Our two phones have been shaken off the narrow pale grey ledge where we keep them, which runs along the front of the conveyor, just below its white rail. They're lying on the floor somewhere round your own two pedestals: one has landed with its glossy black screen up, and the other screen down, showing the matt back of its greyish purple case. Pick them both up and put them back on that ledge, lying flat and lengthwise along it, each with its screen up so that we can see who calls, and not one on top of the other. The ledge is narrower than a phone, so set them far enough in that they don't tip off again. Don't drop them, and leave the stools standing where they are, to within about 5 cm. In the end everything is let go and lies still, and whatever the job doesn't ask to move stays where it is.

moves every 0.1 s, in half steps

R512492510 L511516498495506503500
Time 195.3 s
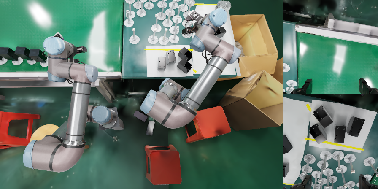C573 R577711419489588546402498481088 L399712383490589545402498483087

R525482521500504500500 L521534498489512504500
R559464543500508500500 L546572492476528510500
R588450561500512500500 L567606490465540514500
R630438577500520500500 L592646484452556520500
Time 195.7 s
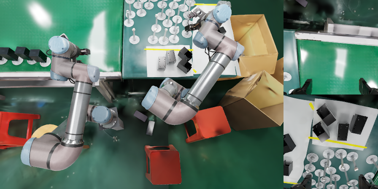C573 R583708424491588546401498484088 L404719383491592539400494492087

R663432585500524500500 L612676478443566524500
R691436580500530500500 L625694470436574527500
R711440571500532500500 L631704463431580530500
R724448551500536500500 L635708454431582532500
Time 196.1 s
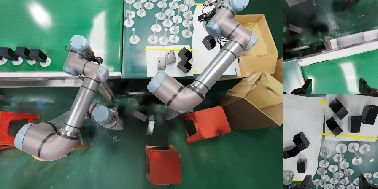C573 R604700433496588547400498495088 L418741380490598517404486524087

R732456534500538500500 L634710447431584534500
R736462509500540500500 L633710439430586536500
R738468491500542500500 L630710432432586538500
R738474467500544500500 L628708424434584541500
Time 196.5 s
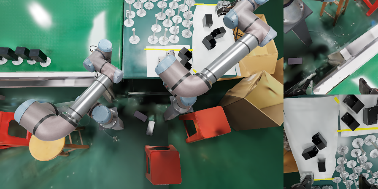C573 R632695436504588547401498512088 L434767374477597494422485560087

R735478450500544500500 L623708417435584543500
R729484426500546500500 L618706412441582544500
R724486409500546500500 L613706407445582545500
R711490394500544500500 L607708404451580546500
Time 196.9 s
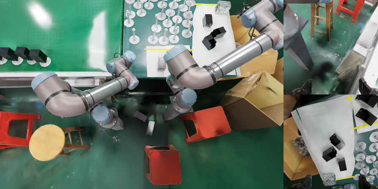C573 R660693428512588545405498530088 L449792364456588482449492586087

R698490384500544500500 L604708401457580545500
R669492387500540500500 L597712402466578543500
R644494392500534500500 L595714404473576538500
R608496412500526500500 L590718407480572533500
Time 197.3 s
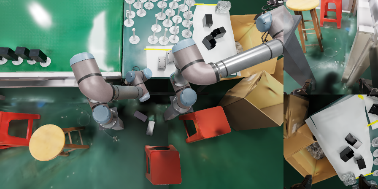C573 R681692415520588543411498546088 L462817353436576487481501598087

R580498431500520500500 L588720408485568526500
R551498454500514500500 L585724412490564519500
R529498473500508500500 L581726415494562513500
R517498487 L578730419497558506500
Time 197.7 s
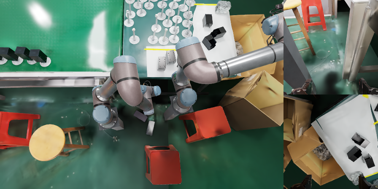C573 R688692409522588541414498551088 L473844342428569502508505600087

R509500494 L574734420500554500500
R505500497 L569738423499550494500
L565740424500548488500
L558744429499544484500
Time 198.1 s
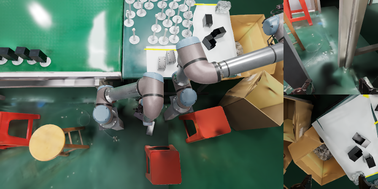C573 R689692408522588541415498552088 L482872333431570517529505596087

L553746431498542479500
L546748435495536475500
L544750439493534472500
L541750444490528468500
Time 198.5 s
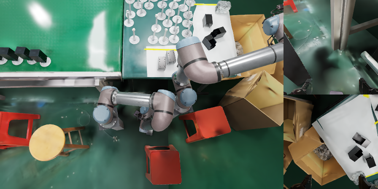C573 R689692408523588541415498552088 L489901325442577526544503590087

L540752450486524465500
L541754457483520462500
L541754463479516460500
L545754474475510457500
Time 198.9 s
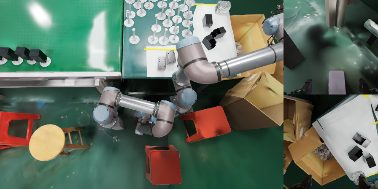C573 R689692408523588541415498552088 L494932320457587525552501585087

L550754483472506454500
L549744497472502454500
L549736509474498455500
L538706515478496463500
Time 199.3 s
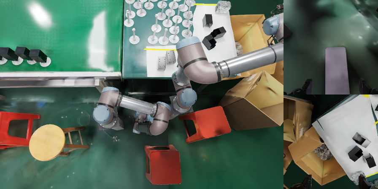C573 R689692408523588541415498552088 L500962318475595516554501584087

L527682519483496470500
L513640517489496480500
L504606513492498486500
L499568508495498493500
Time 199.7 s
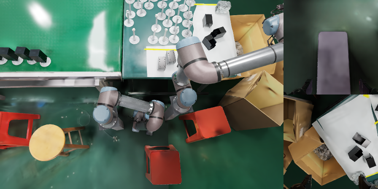C573 R689692408523588541415498552088 L503980320484598510552500585087

L497540506
L497522504
L500510502
L498506502
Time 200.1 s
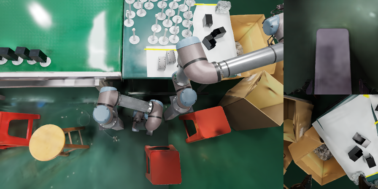C573 R689692408523588541415498552088 L503984321485598509552500585087

hold
hold
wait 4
L485502503
L470506509502498500500
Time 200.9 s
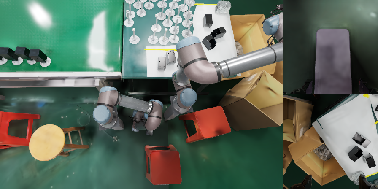C573 R689692408523588541415498552088 L502984321485598509552500585087

L456514516
L447520525
L453526524
L462528519
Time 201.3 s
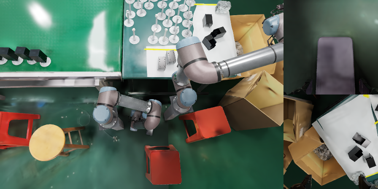C573 R689692408523588541415498552088 L496986323484598509551500586087

L475528514
L484524509
L491518506
L497512506
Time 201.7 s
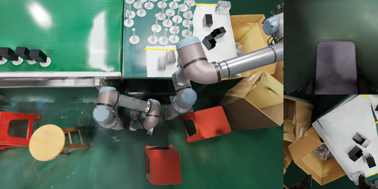C573 R689692408523588541415498552088 L494989324485598509551500586087

L499506504500500500479
L500504502500500500479
L500502502500500500479
hold
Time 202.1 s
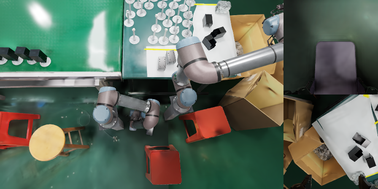C573 R689692408523588541415498552088 L494990325485598509551500586078

L500500500500500500489
L500500500500500500488
L500500500500500500488
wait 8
L500480500
L500460500
L497414504500498502490
L501374508499498506490
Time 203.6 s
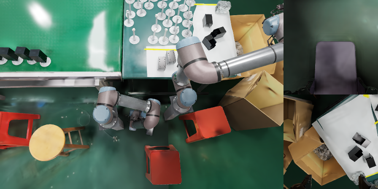C573 R689692408523588541415498552088 L493986325484598509551500586078

L482330521495496515490
L465298534493494527490
L445278543489490537490
L430266550486488542490
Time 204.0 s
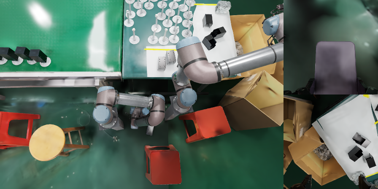C573 R689692408523588541415498552088 L490964329474596506549507587078

L420260548482486541490
L414256547480486541490
L413254541479486537490
L412252535480486533490
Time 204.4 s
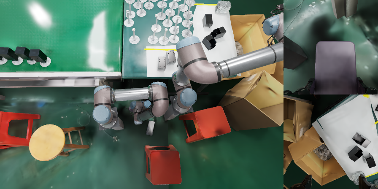C573 R689692408523588541415498552088 L480935334458591497541522589078

L413250529479486527490
L412250525480486523490
L411252520481486517490
L408254516481486515490
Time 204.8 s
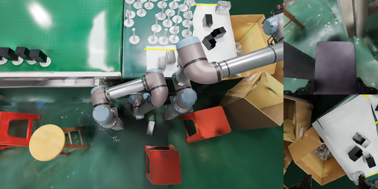C573 R689692408523588541415498552088 L470906338449585487533533588078

L402256512482484511490
L399258510482482509490
L390262510483480505490
L384266509483478503490
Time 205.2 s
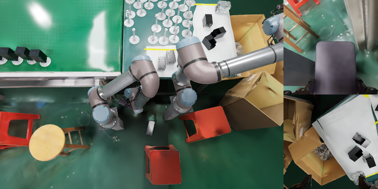C573 R689692408523588541415498552088 L458876340447582477525541588078

L376270510484472501490
L370274509484468499490
L366278510485464495490
L362282511485460491490
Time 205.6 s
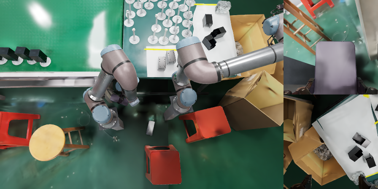C573 R689692408523588541415498552088 L444849342451580465514547587078

L357286512488456486490
L355288516493454482490
L351292527500452478490
L348296539509452475490
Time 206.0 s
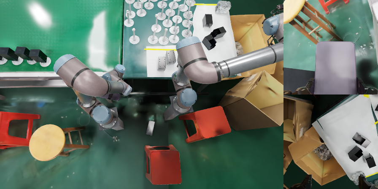C573 R689692408523588541415498552088 L427824344464581454501550587078

L343312567523456474490
L341328591535460474490
L336350618547466478490
L330370640554472483490
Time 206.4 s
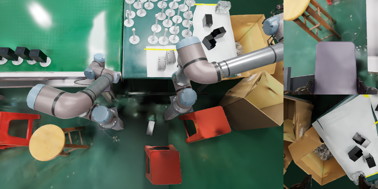C573 R689692408523588541415498552088 L409803355481589459490540591078

L323392653558476492490
L316408659559480499490
L318436650556484506490
L322460636551486509490
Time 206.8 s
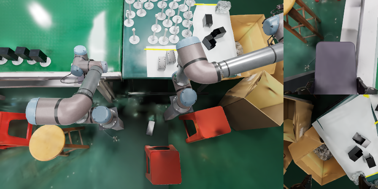C573 R689692408523588541415498552088 L388792374486597480483517597078

L350506607541490512490
L377544581533492510490
L418568550521494508490
L448580529513496505490
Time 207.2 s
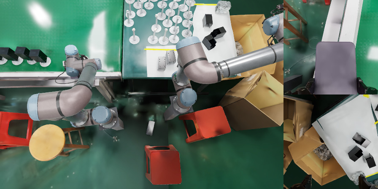C573 R689692408523588541415498552088 L372795385483598494479502598078

L472574511506498503490
L487562504
L494542501
L498526500
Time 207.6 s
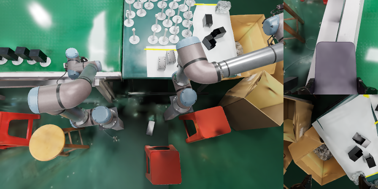C573 R689692408523588541415498552088 L370803386482598496478500598078

L498514498
L500508498
L500504498
hold
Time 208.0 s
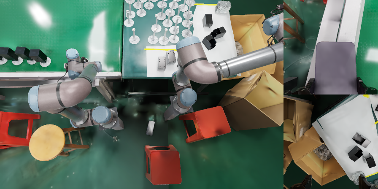C573 R689692408523588541415498552088 L370804386482598496478500598078

hold
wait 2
L500504502
L500508502
L500508502502500500514
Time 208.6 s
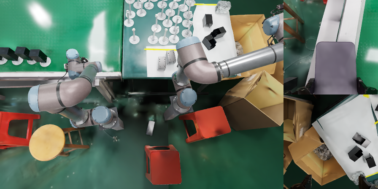C573 R689692408523588541415498552088 L370805386482598496478500598078

L500508500500500500509
L500506500500500500509
L500504500500500500509
L500502500500500500507
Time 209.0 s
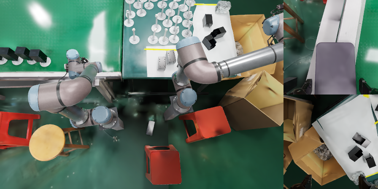C573 R689692408523588541415498552088 L370806386482598496478500598087

hold
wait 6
L500480500
L502460500
L523434486496504497500
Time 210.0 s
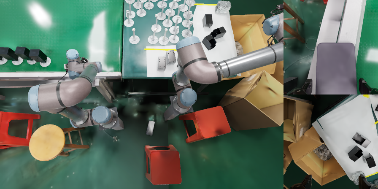C573 R689692408523588541415498552088 L370804385482598495478500598087

L545416476493508495500
L588424439482518489500
L627438407472526485500
L657470376463536481500
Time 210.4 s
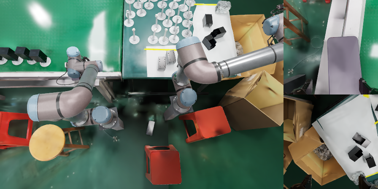C573 R689692408523588541415498552088 L379796380485598490484507598087

L675498353455544480500
L683532347451550481500
L685560345448556482500
L683592359448562486500
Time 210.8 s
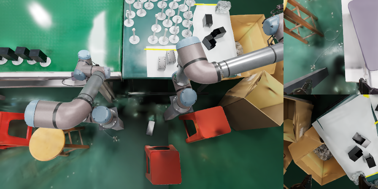C573 R689692408523588541415498552088 L401798362489596473505527596087

L680616372449568491500
L673640387452572495500
L667658399456574498500
L660670405461574501500
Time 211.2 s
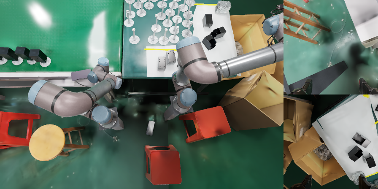C573 R689692408523588541415498552088 L423814349482589459533545583087

L653680408465572502500
L647684409469570500500
L643686410473566501500
L640690414478560498500
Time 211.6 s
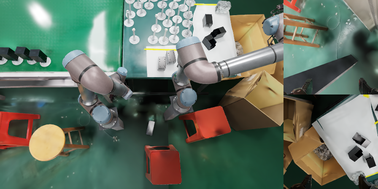C573 R689692408523588541415498552088 L441836339469583454555555563087

L639692418481554494500
L640698424483544491500
L641702430484538487500
L640708434487530483500
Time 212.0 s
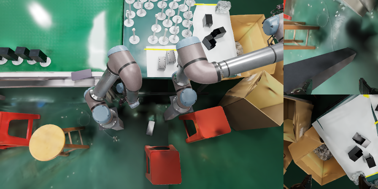C573 R689692408523588541415498552088 L459860330462581455568557546087

L638712438487526481500
L633716439490524478500
L629718440490524476500
L625722440493524474500
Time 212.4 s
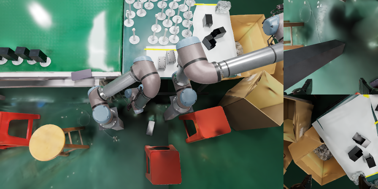C573 R689692408523588541415498552088 L475885323465582455577553536087

L623724439495526473500
L619726439497528471500
L616726436500532469500
L614724432502538466500
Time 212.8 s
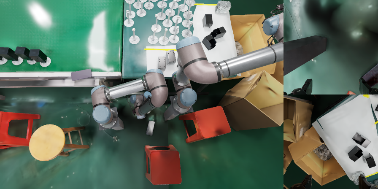C573 R689692408523588541415498552088 L490912316469585458586544526087

L615722428507542465500
L616718420509548461500
L618714412514554458500
L620710402517558454500
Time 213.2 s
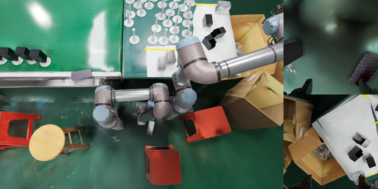C573 R689692408523588541415498552088 L504939307476591467595529510087

L620704392519560453500
L612694386519558455500
L605686383516554456500
L582666395513544464500
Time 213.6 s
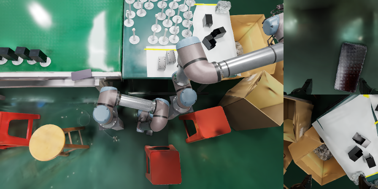C573 R689692408523588541415498552088 L518963294487597478599510487087

L564650408510536469500
L539618432506524479500
L523592453505516487500
L511560472503508492500
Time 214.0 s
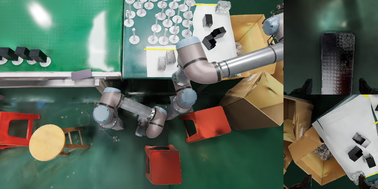C573 R689692408523588541415498552088 L524978285495598483597501476087

L505536485501504496500
L501520492
L501510496
L500506498
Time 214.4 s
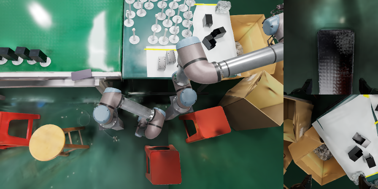C573 R689692408523588541415498552088 L524981284496598483597500475087

hold
hold
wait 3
L504508509500498500500
L509516518500496500500
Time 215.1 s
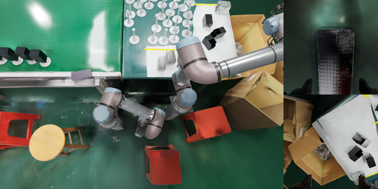C573 R689692408523588541415498552088 L524982284496598483597500475087

L510528524
L509536528
L508538524
L505536519
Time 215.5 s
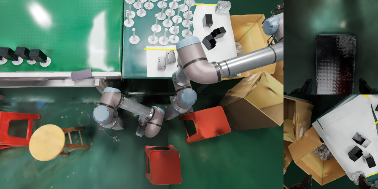C573 R689692408523588541415498552088 L525986287496598483597500476087

L504530513
L502526509
L501518506
L501512504
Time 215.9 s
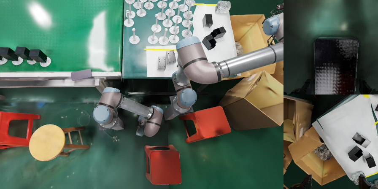C573 R689692408523588541415498552088 L526989288496598483597500476087

L499506504500500500479
L500502502500500500479
L500502502500500500479
hold
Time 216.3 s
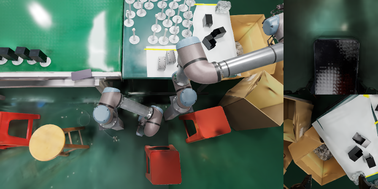C573 R689692408523588541415498552088 L526989288496598483597500476077

L500498502502500500489
L500494502502500500489
L502494502500500500489
L504494501
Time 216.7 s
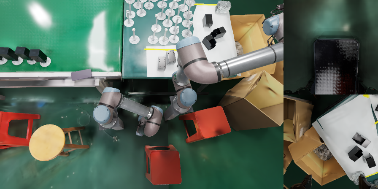C573 R689692408523588541415498552088 L525989288495598483597501476077

L506496499
L506496499
L506496499
L504496499
L504498501
hold
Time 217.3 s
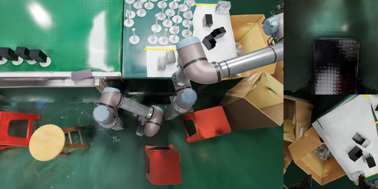C573 R689692408523588541415498552088 L526989288496598483597500476077

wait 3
L500480500
L500460500
L496412509502496502490
L492372521501492506490
L477332547499484514490
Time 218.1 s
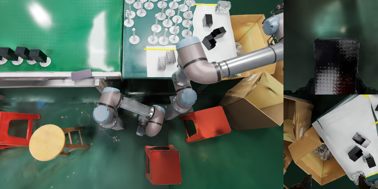C573 R689692408523588541415498552088 L525980289495598483597501477077

L463304570498476520490
L441288589497468526490
L424280602497464530490
L410278603494460533490
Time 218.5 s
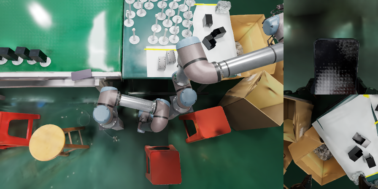C573 R689692408523588541415498552088 L520956299488597481599511489077

L400276604492458533490
L393276596492456535490
L388274591490456533490
L383272582490454533490
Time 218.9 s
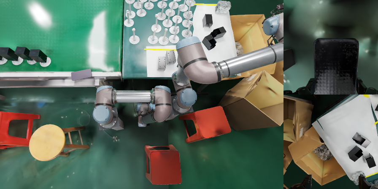C573 R689692408523588541415498552088 L508929311478594475597524506077

L382270576488452530490
L382268568488450530490
L383266562488450530490
L384264554489448528490
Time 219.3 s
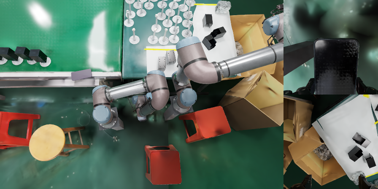C573 R689692408523588541415498552088 L495901320472590465590537524077

L385264550491446529490
L384264546491444527490
L382264543493442527490
L378266543493440525490
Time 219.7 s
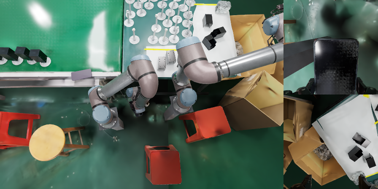C573 R689692408523588541415498552088 L482872326472585456577548542077

L372270542493438525490
L363278546495436526490
L355284549495434526490
L340296552496434524490
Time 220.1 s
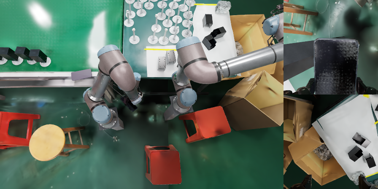C573 R689692408523588541415498552088 L467845332476581447559556559077

L329306556496434524490
L317318558494436519490
L308326558495438517490
L300336557496440511490
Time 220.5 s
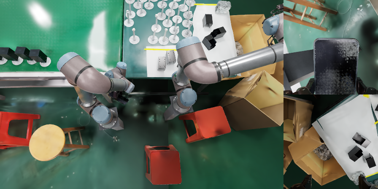C573 R689692408523588541415498552088 L446823340485578440536561571077

L295342554495442507490
L289348553498446502490
L285354552501448496490
L280366557508452491490
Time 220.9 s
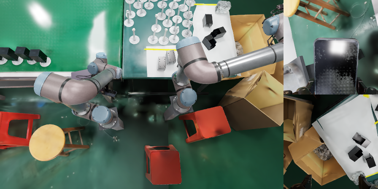C573 R689692408523588541415498552088 L421805347498578437518562576077

L277376563515454486490
L272392576526460482490
L270406590534464482490
L266426599544470484490
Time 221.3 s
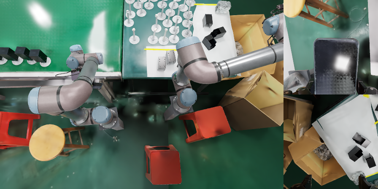C573 R689692408523588541415498552088 L395791357514583446508554584077

L263442607549474487490
L258458610554480492490
L256470610556486496490
L253484605557490500490
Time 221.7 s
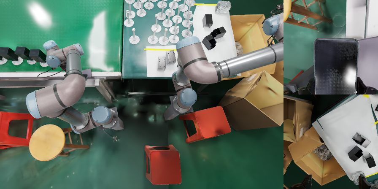C573 R689692408523588541415498552088 L367785370523591467502534594077

L250494600558494505490
L255514585553496510490
L261532572550498513490
L302564551540498514490
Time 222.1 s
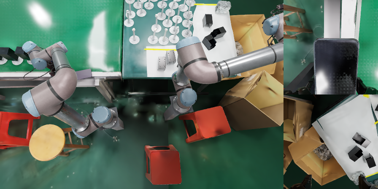C573 R689692408523588541415498552088 L338786382520597489499512599077

L341590536530498512490
L395600519521500508490
L435600510513500505490
L465584504508500503490
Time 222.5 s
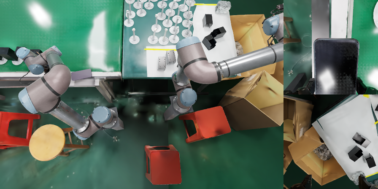C573 R689692408523588541415498552088 L322797385516599499498501600077

L486570499
L494548499
L498532500
L500520500
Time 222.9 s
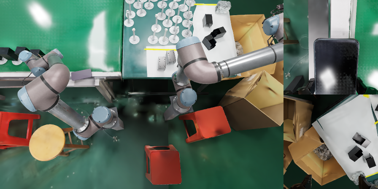C573 R689692408523588541415498552088 L321803385516599501498500600077

L500512500
L500508498
L500506498
L500504498
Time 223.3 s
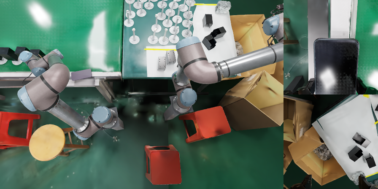C573 R689692408523588541415498552088 L321804385516599501498500600077

hold
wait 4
L502502502
L501504504
L501504504500500500514
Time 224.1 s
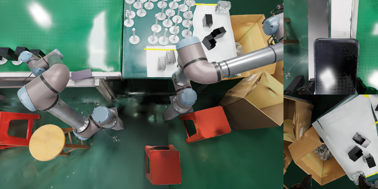C573 R689692408523588541415498552088 L321804385516599500498500600077

L501504504500500500510
L501502504500500500510
L501500504500500500510
L499500504500500500508
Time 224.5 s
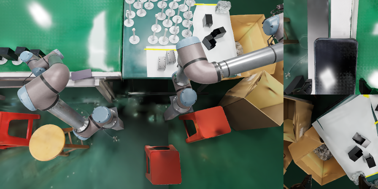C573 R689692408523588541415498552088 L321805385516599500498500600087

hold
hold
hold
hold
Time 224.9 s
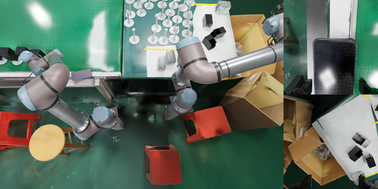C573 R689692408523588541415498552088 L321805386516599500498500600087

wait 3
L500480498
L500460498
L493444484488504510500
L485434473480510521500
L468450451462518542500
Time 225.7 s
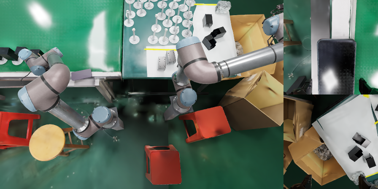C573 R689692408523588541415498552088 L320800384513599496500504600087

L453466436447526557500
L437474423436534574500
L426476415428538584500
L422460416423540589500
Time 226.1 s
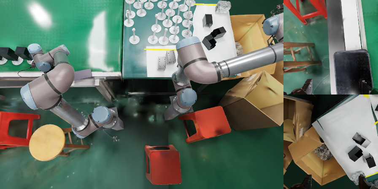C573 R689692408523588541415498552088 L314797375484594471507530595087

L419446418421542595500
L427426423419544597500
L432412427419546597500
L444404429418550595500
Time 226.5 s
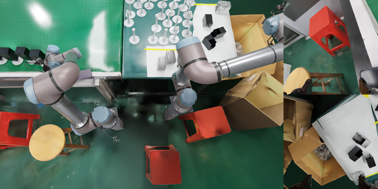C573 R689692408523588541415498552088 L304790364444566449504563578087

L453398432414554592500
L462406440413564588500
L469416448411570583500
L474440465416578570460
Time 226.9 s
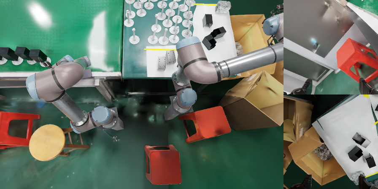C573 R689692408523588541415498552088 L299778356415520451491586550087

L483464481434568551460
L485486495433576543460
L492520513437590531490
L494544523436602525466
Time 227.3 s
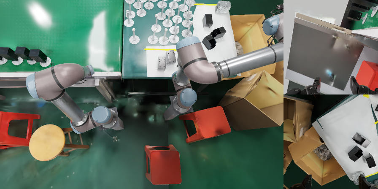C573 R689692408523588541415498552088 L296775354403490479484595527053

L511568539442610516481
L527586550448614507494
L552596560456616498493
L573598566463614493500
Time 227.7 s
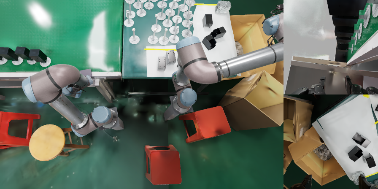C573 R689692408523588541415498552088 L297783360405485528487599511041

L598592567469614490500
L616584566474614489500
L630572556479610490500
L640564548483606491500
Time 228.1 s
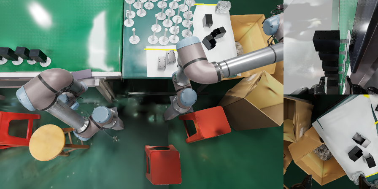C573 R689692408523588541415498552088 L309793369429494570495600504041

L634556533487594492500
L624550521491582494500
L596548511495562495500
L570548507496544497500
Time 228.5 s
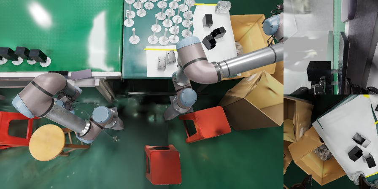C573 R689692408523588541415498552088 L324799373457499590498600500041

L542536502498526498500
L524524500498516500500
L512514500500508500500
L506506499
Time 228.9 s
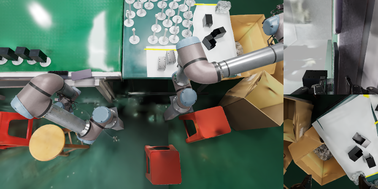C573 R689692408523588541415498552088 L328803373465500594499600500041

hold
hold
hold
hold
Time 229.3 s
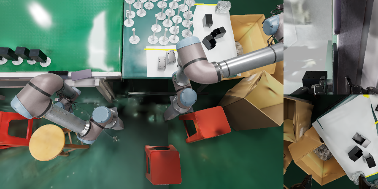C573 R689692408523588541415498552088 L328803373466499594499600500041

hold
L494498511
L489496524
L486496534
L484494542
L487494538
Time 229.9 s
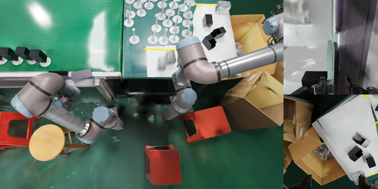C573 R689692408523588541415498552088 L327803376466499594499600500041

L488496534
L491496525500500500460
L495498517500500500460
L498498510500500500460
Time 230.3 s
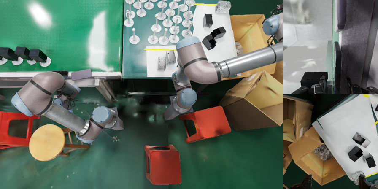C573 R689692408523588541415498552088 L326803379466499594499600500035

L499498506
L499500504500500500471
L500498502500500500486
L500498502500500500488
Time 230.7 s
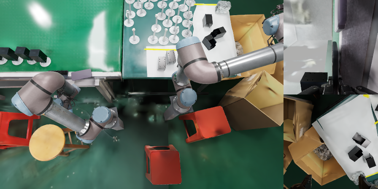C573 R689692408523588541415498552088 L326803379466500594499600500011

L500498502500500500488
L500498502500500500488
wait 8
L505490485
L509480471
L522480435498500498490
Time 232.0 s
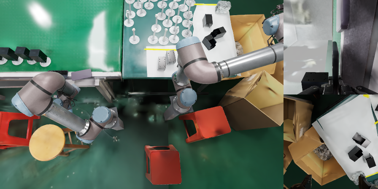C573 R689692408523588541415498552088 L326801378466499594499600500011

L532484402
L534508394
L533530398501500496490
L525562431
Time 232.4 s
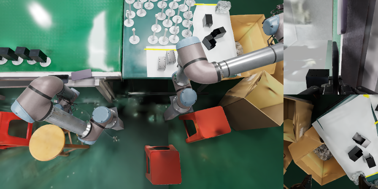C573 R689692408523588541415498552088 L329801367466500594500600500011

L517588462
L511592486
L506588501
L503572505
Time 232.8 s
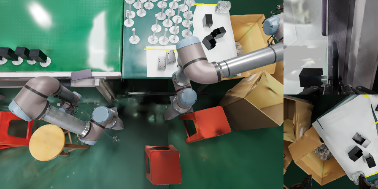C573 R689692408523588541415498552088 L331811364466500594501600500011

L501558506
L501540504
L502526502
L502516500
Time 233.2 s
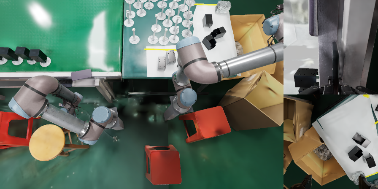C573 R689692408523588541415498552088 L331816365466500594501600500011

L502508500
L500504500
hold
hold
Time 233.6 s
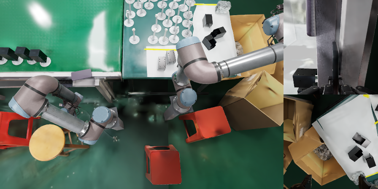C573 R689692408523588541415498552088 L331817365466500594501600500011

hold
hold
L500498500500500500530
L500498500500500500530
L500498500500500500530
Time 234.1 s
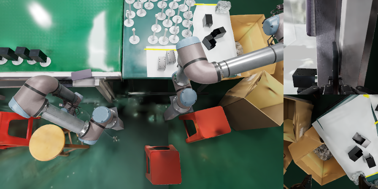C573 R689692408523588541415498552088 L331817365466500594501600500015

L500498500500500500530
L500498500500500500522
L500500500500500500507
hold
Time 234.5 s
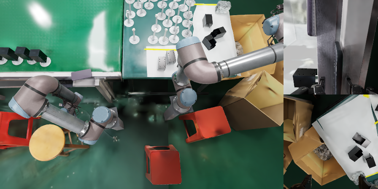C573 R689692408523588541415498552088 L331817365466500594501600500041

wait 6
L508500481
L515500462
L527486450500498502500
L538474446
L544444470502500509500
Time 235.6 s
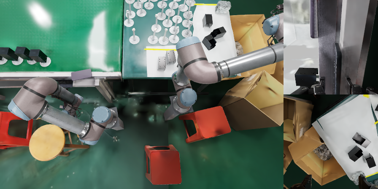C573 R689692408523588541415498552088 L334816360465500594501600500041

L545418496507504516500
L547412521509510518500
L546414537509516520500
L577434557506522513500
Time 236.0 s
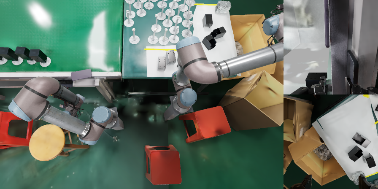C573 R689692408523588541415498552088 L339807361469495595494600503041

L609452573503526507500
L650472578498530498500
L679486580495532493500
L681496564494528491500
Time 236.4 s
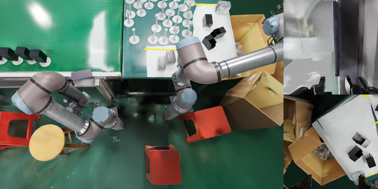C573 R689692408523588541415498552088 L355803370480495598494600504041

L672500548492526490500
L639502530491520492500
L609502516493516495500
L570500509494510497500
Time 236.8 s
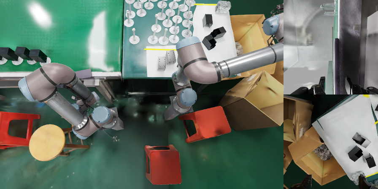C573 R689692408523588541415498552088 L373803375489499599498600501041

L542498504498506498500
L522498502
L510498502
L504500501
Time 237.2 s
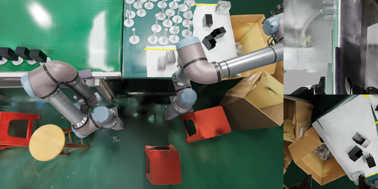C573 R689692408523588541415498552088 L377803375491500600499600500041

hold
hold
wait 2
L502500511
L505500519
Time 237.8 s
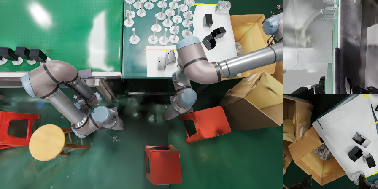C573 R689692408523588541415498552088 L377803375491500600499600500041

L505500529
L504500535
L502500535
L500500535
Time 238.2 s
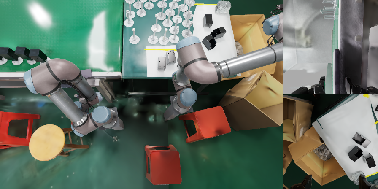C573 R689692408523588541415498552088 L378803379491500600499600500041

L499498526500500502460
L499498518500500502460
L498498510500500502460
L499498506
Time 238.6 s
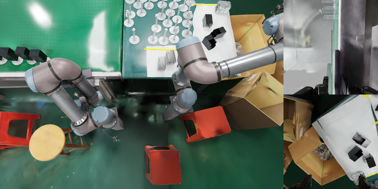C573 R689692408523588541415498552088 L378803381491500600499600500021

L499498504500500500471
L500498502500500500486
L500498502500500500488
L500498500500500500488
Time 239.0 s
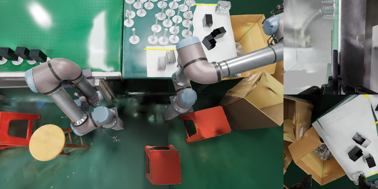C573 R689692408523588541415498552088 L378803382491500600499600500011

L500498500500500500488
hold
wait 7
L498490498
L498478498
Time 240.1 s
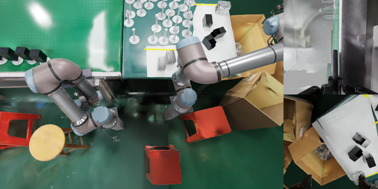C573 R689692408523588541415498552088 L378803382491500600499600500011

L480454507502500521490
L461434513503498539490
L416420535503496582490
L374410554503494618490
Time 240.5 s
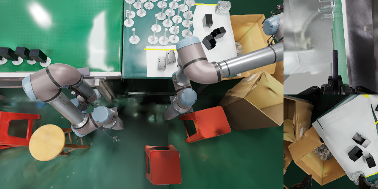C573 R689692408523588541415498552088 L373796383491498600483599500011

L335406559501488651490
L306402558501486673490
L297406540497480680490
L297410522497478682490
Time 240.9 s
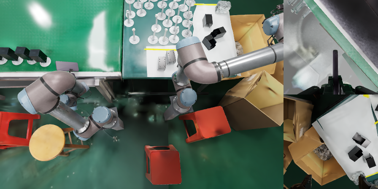C573 R689692408523588541415498552088 L352785390489491599425566498011

L329426499496476668490
L363444481493474651490
L418462473496476623490
L465474469500476600490
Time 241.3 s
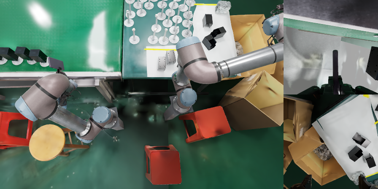C573 R689692408523588541415498552088 L335778389487485598401508488011

L479478482502482588490
L481478494503486584490
L501508486495484595490
L519536475487482605490
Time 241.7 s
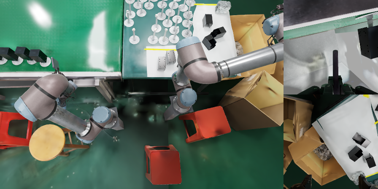C573 R689692408523588541415498552088 L334776388487480597406471481011

L563578446476478622490
L602612419465474634490
L635628397460474639490
L658636381456476640490
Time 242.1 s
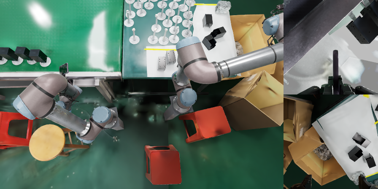C573 R689692408523588541415498552088 L344788379487485598436426480011

L664632382455480634490
L665626386454484628490
L636618415461490603490
L606610442469494580490
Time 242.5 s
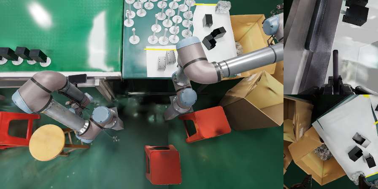C573 R689692408523588541415498552088 L362803366485495599484402493011

L570596472478496551490
L542584492486498530490
L524566502493498517490
L513552506497500508490
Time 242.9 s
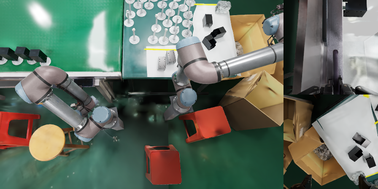C573 R689692408523588541415498552088 L369814364484500599500400500011

L507534507
L503520505
L501512504
L500506502
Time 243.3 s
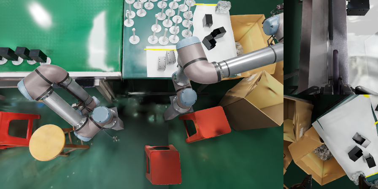C573 R689692408523588541415498552088 L370817365484500599501400500011

hold
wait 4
L501504504
L501510508
L501512508
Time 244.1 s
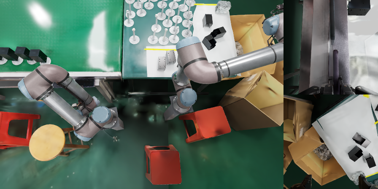C573 R689692408523588541415498552088 L370818365484500599501400500011

L500512510
L501508506500500500530
L499506504500500500530
L500502502500500500530
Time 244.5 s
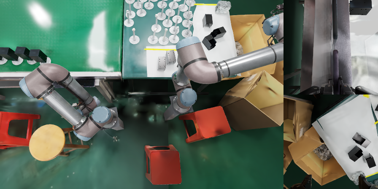C573 R689692408523588541415498552088 L370819366484500599501400500015

L500500502500500500530
L500500500500500500522
L500500500500500500507
hold
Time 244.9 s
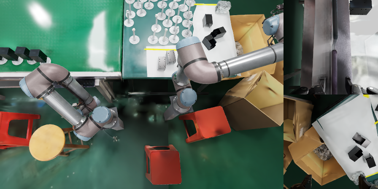C573 R689692408523588541415498552088 L370819366484500599501400500041

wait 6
L503500484
L504498468
L500482443500496500500
L496466424
L487448426500492500500
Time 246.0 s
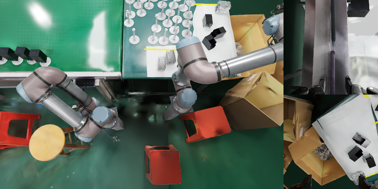C573 R689692408523588541415498552088 L369817361483500599501400500041

L480432433500490500500
L480438452500490500500
L482446466500490500500
L488462479500494500500
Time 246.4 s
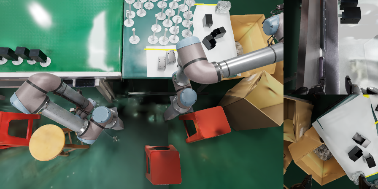C573 R689692408523588541415498552088 L367810354479500598501400500041

L492476488
L497486493
L499492496
L500496498
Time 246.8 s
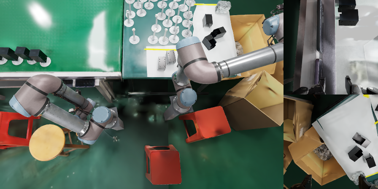C573 R689692408523588541415498552088 L366808353478500598501400500041

hold
hold
hold
hold
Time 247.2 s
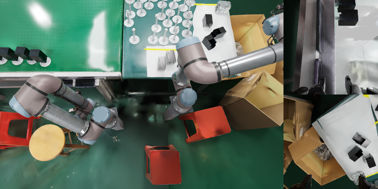C573 R689692408523588541415498552088 L366808353478500598501400500041

hold
hold
hold
hold
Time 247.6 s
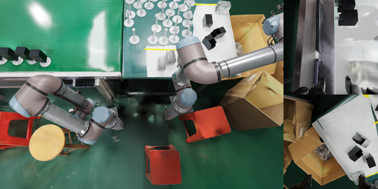C573 R689692408523588541415498552088 L366808353478500598502400500041

hold
hold
hold
hold
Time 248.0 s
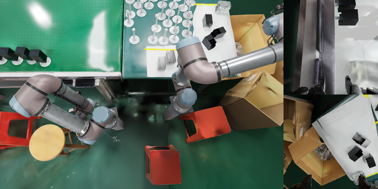C573 R689692408523588541415498552088 L366808353478500598501400500041

hold
hold
hold
hold
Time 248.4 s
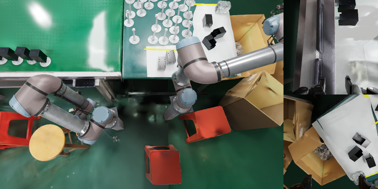C573 R689692408523588541415498552088 L366808353478500598501400500041

done
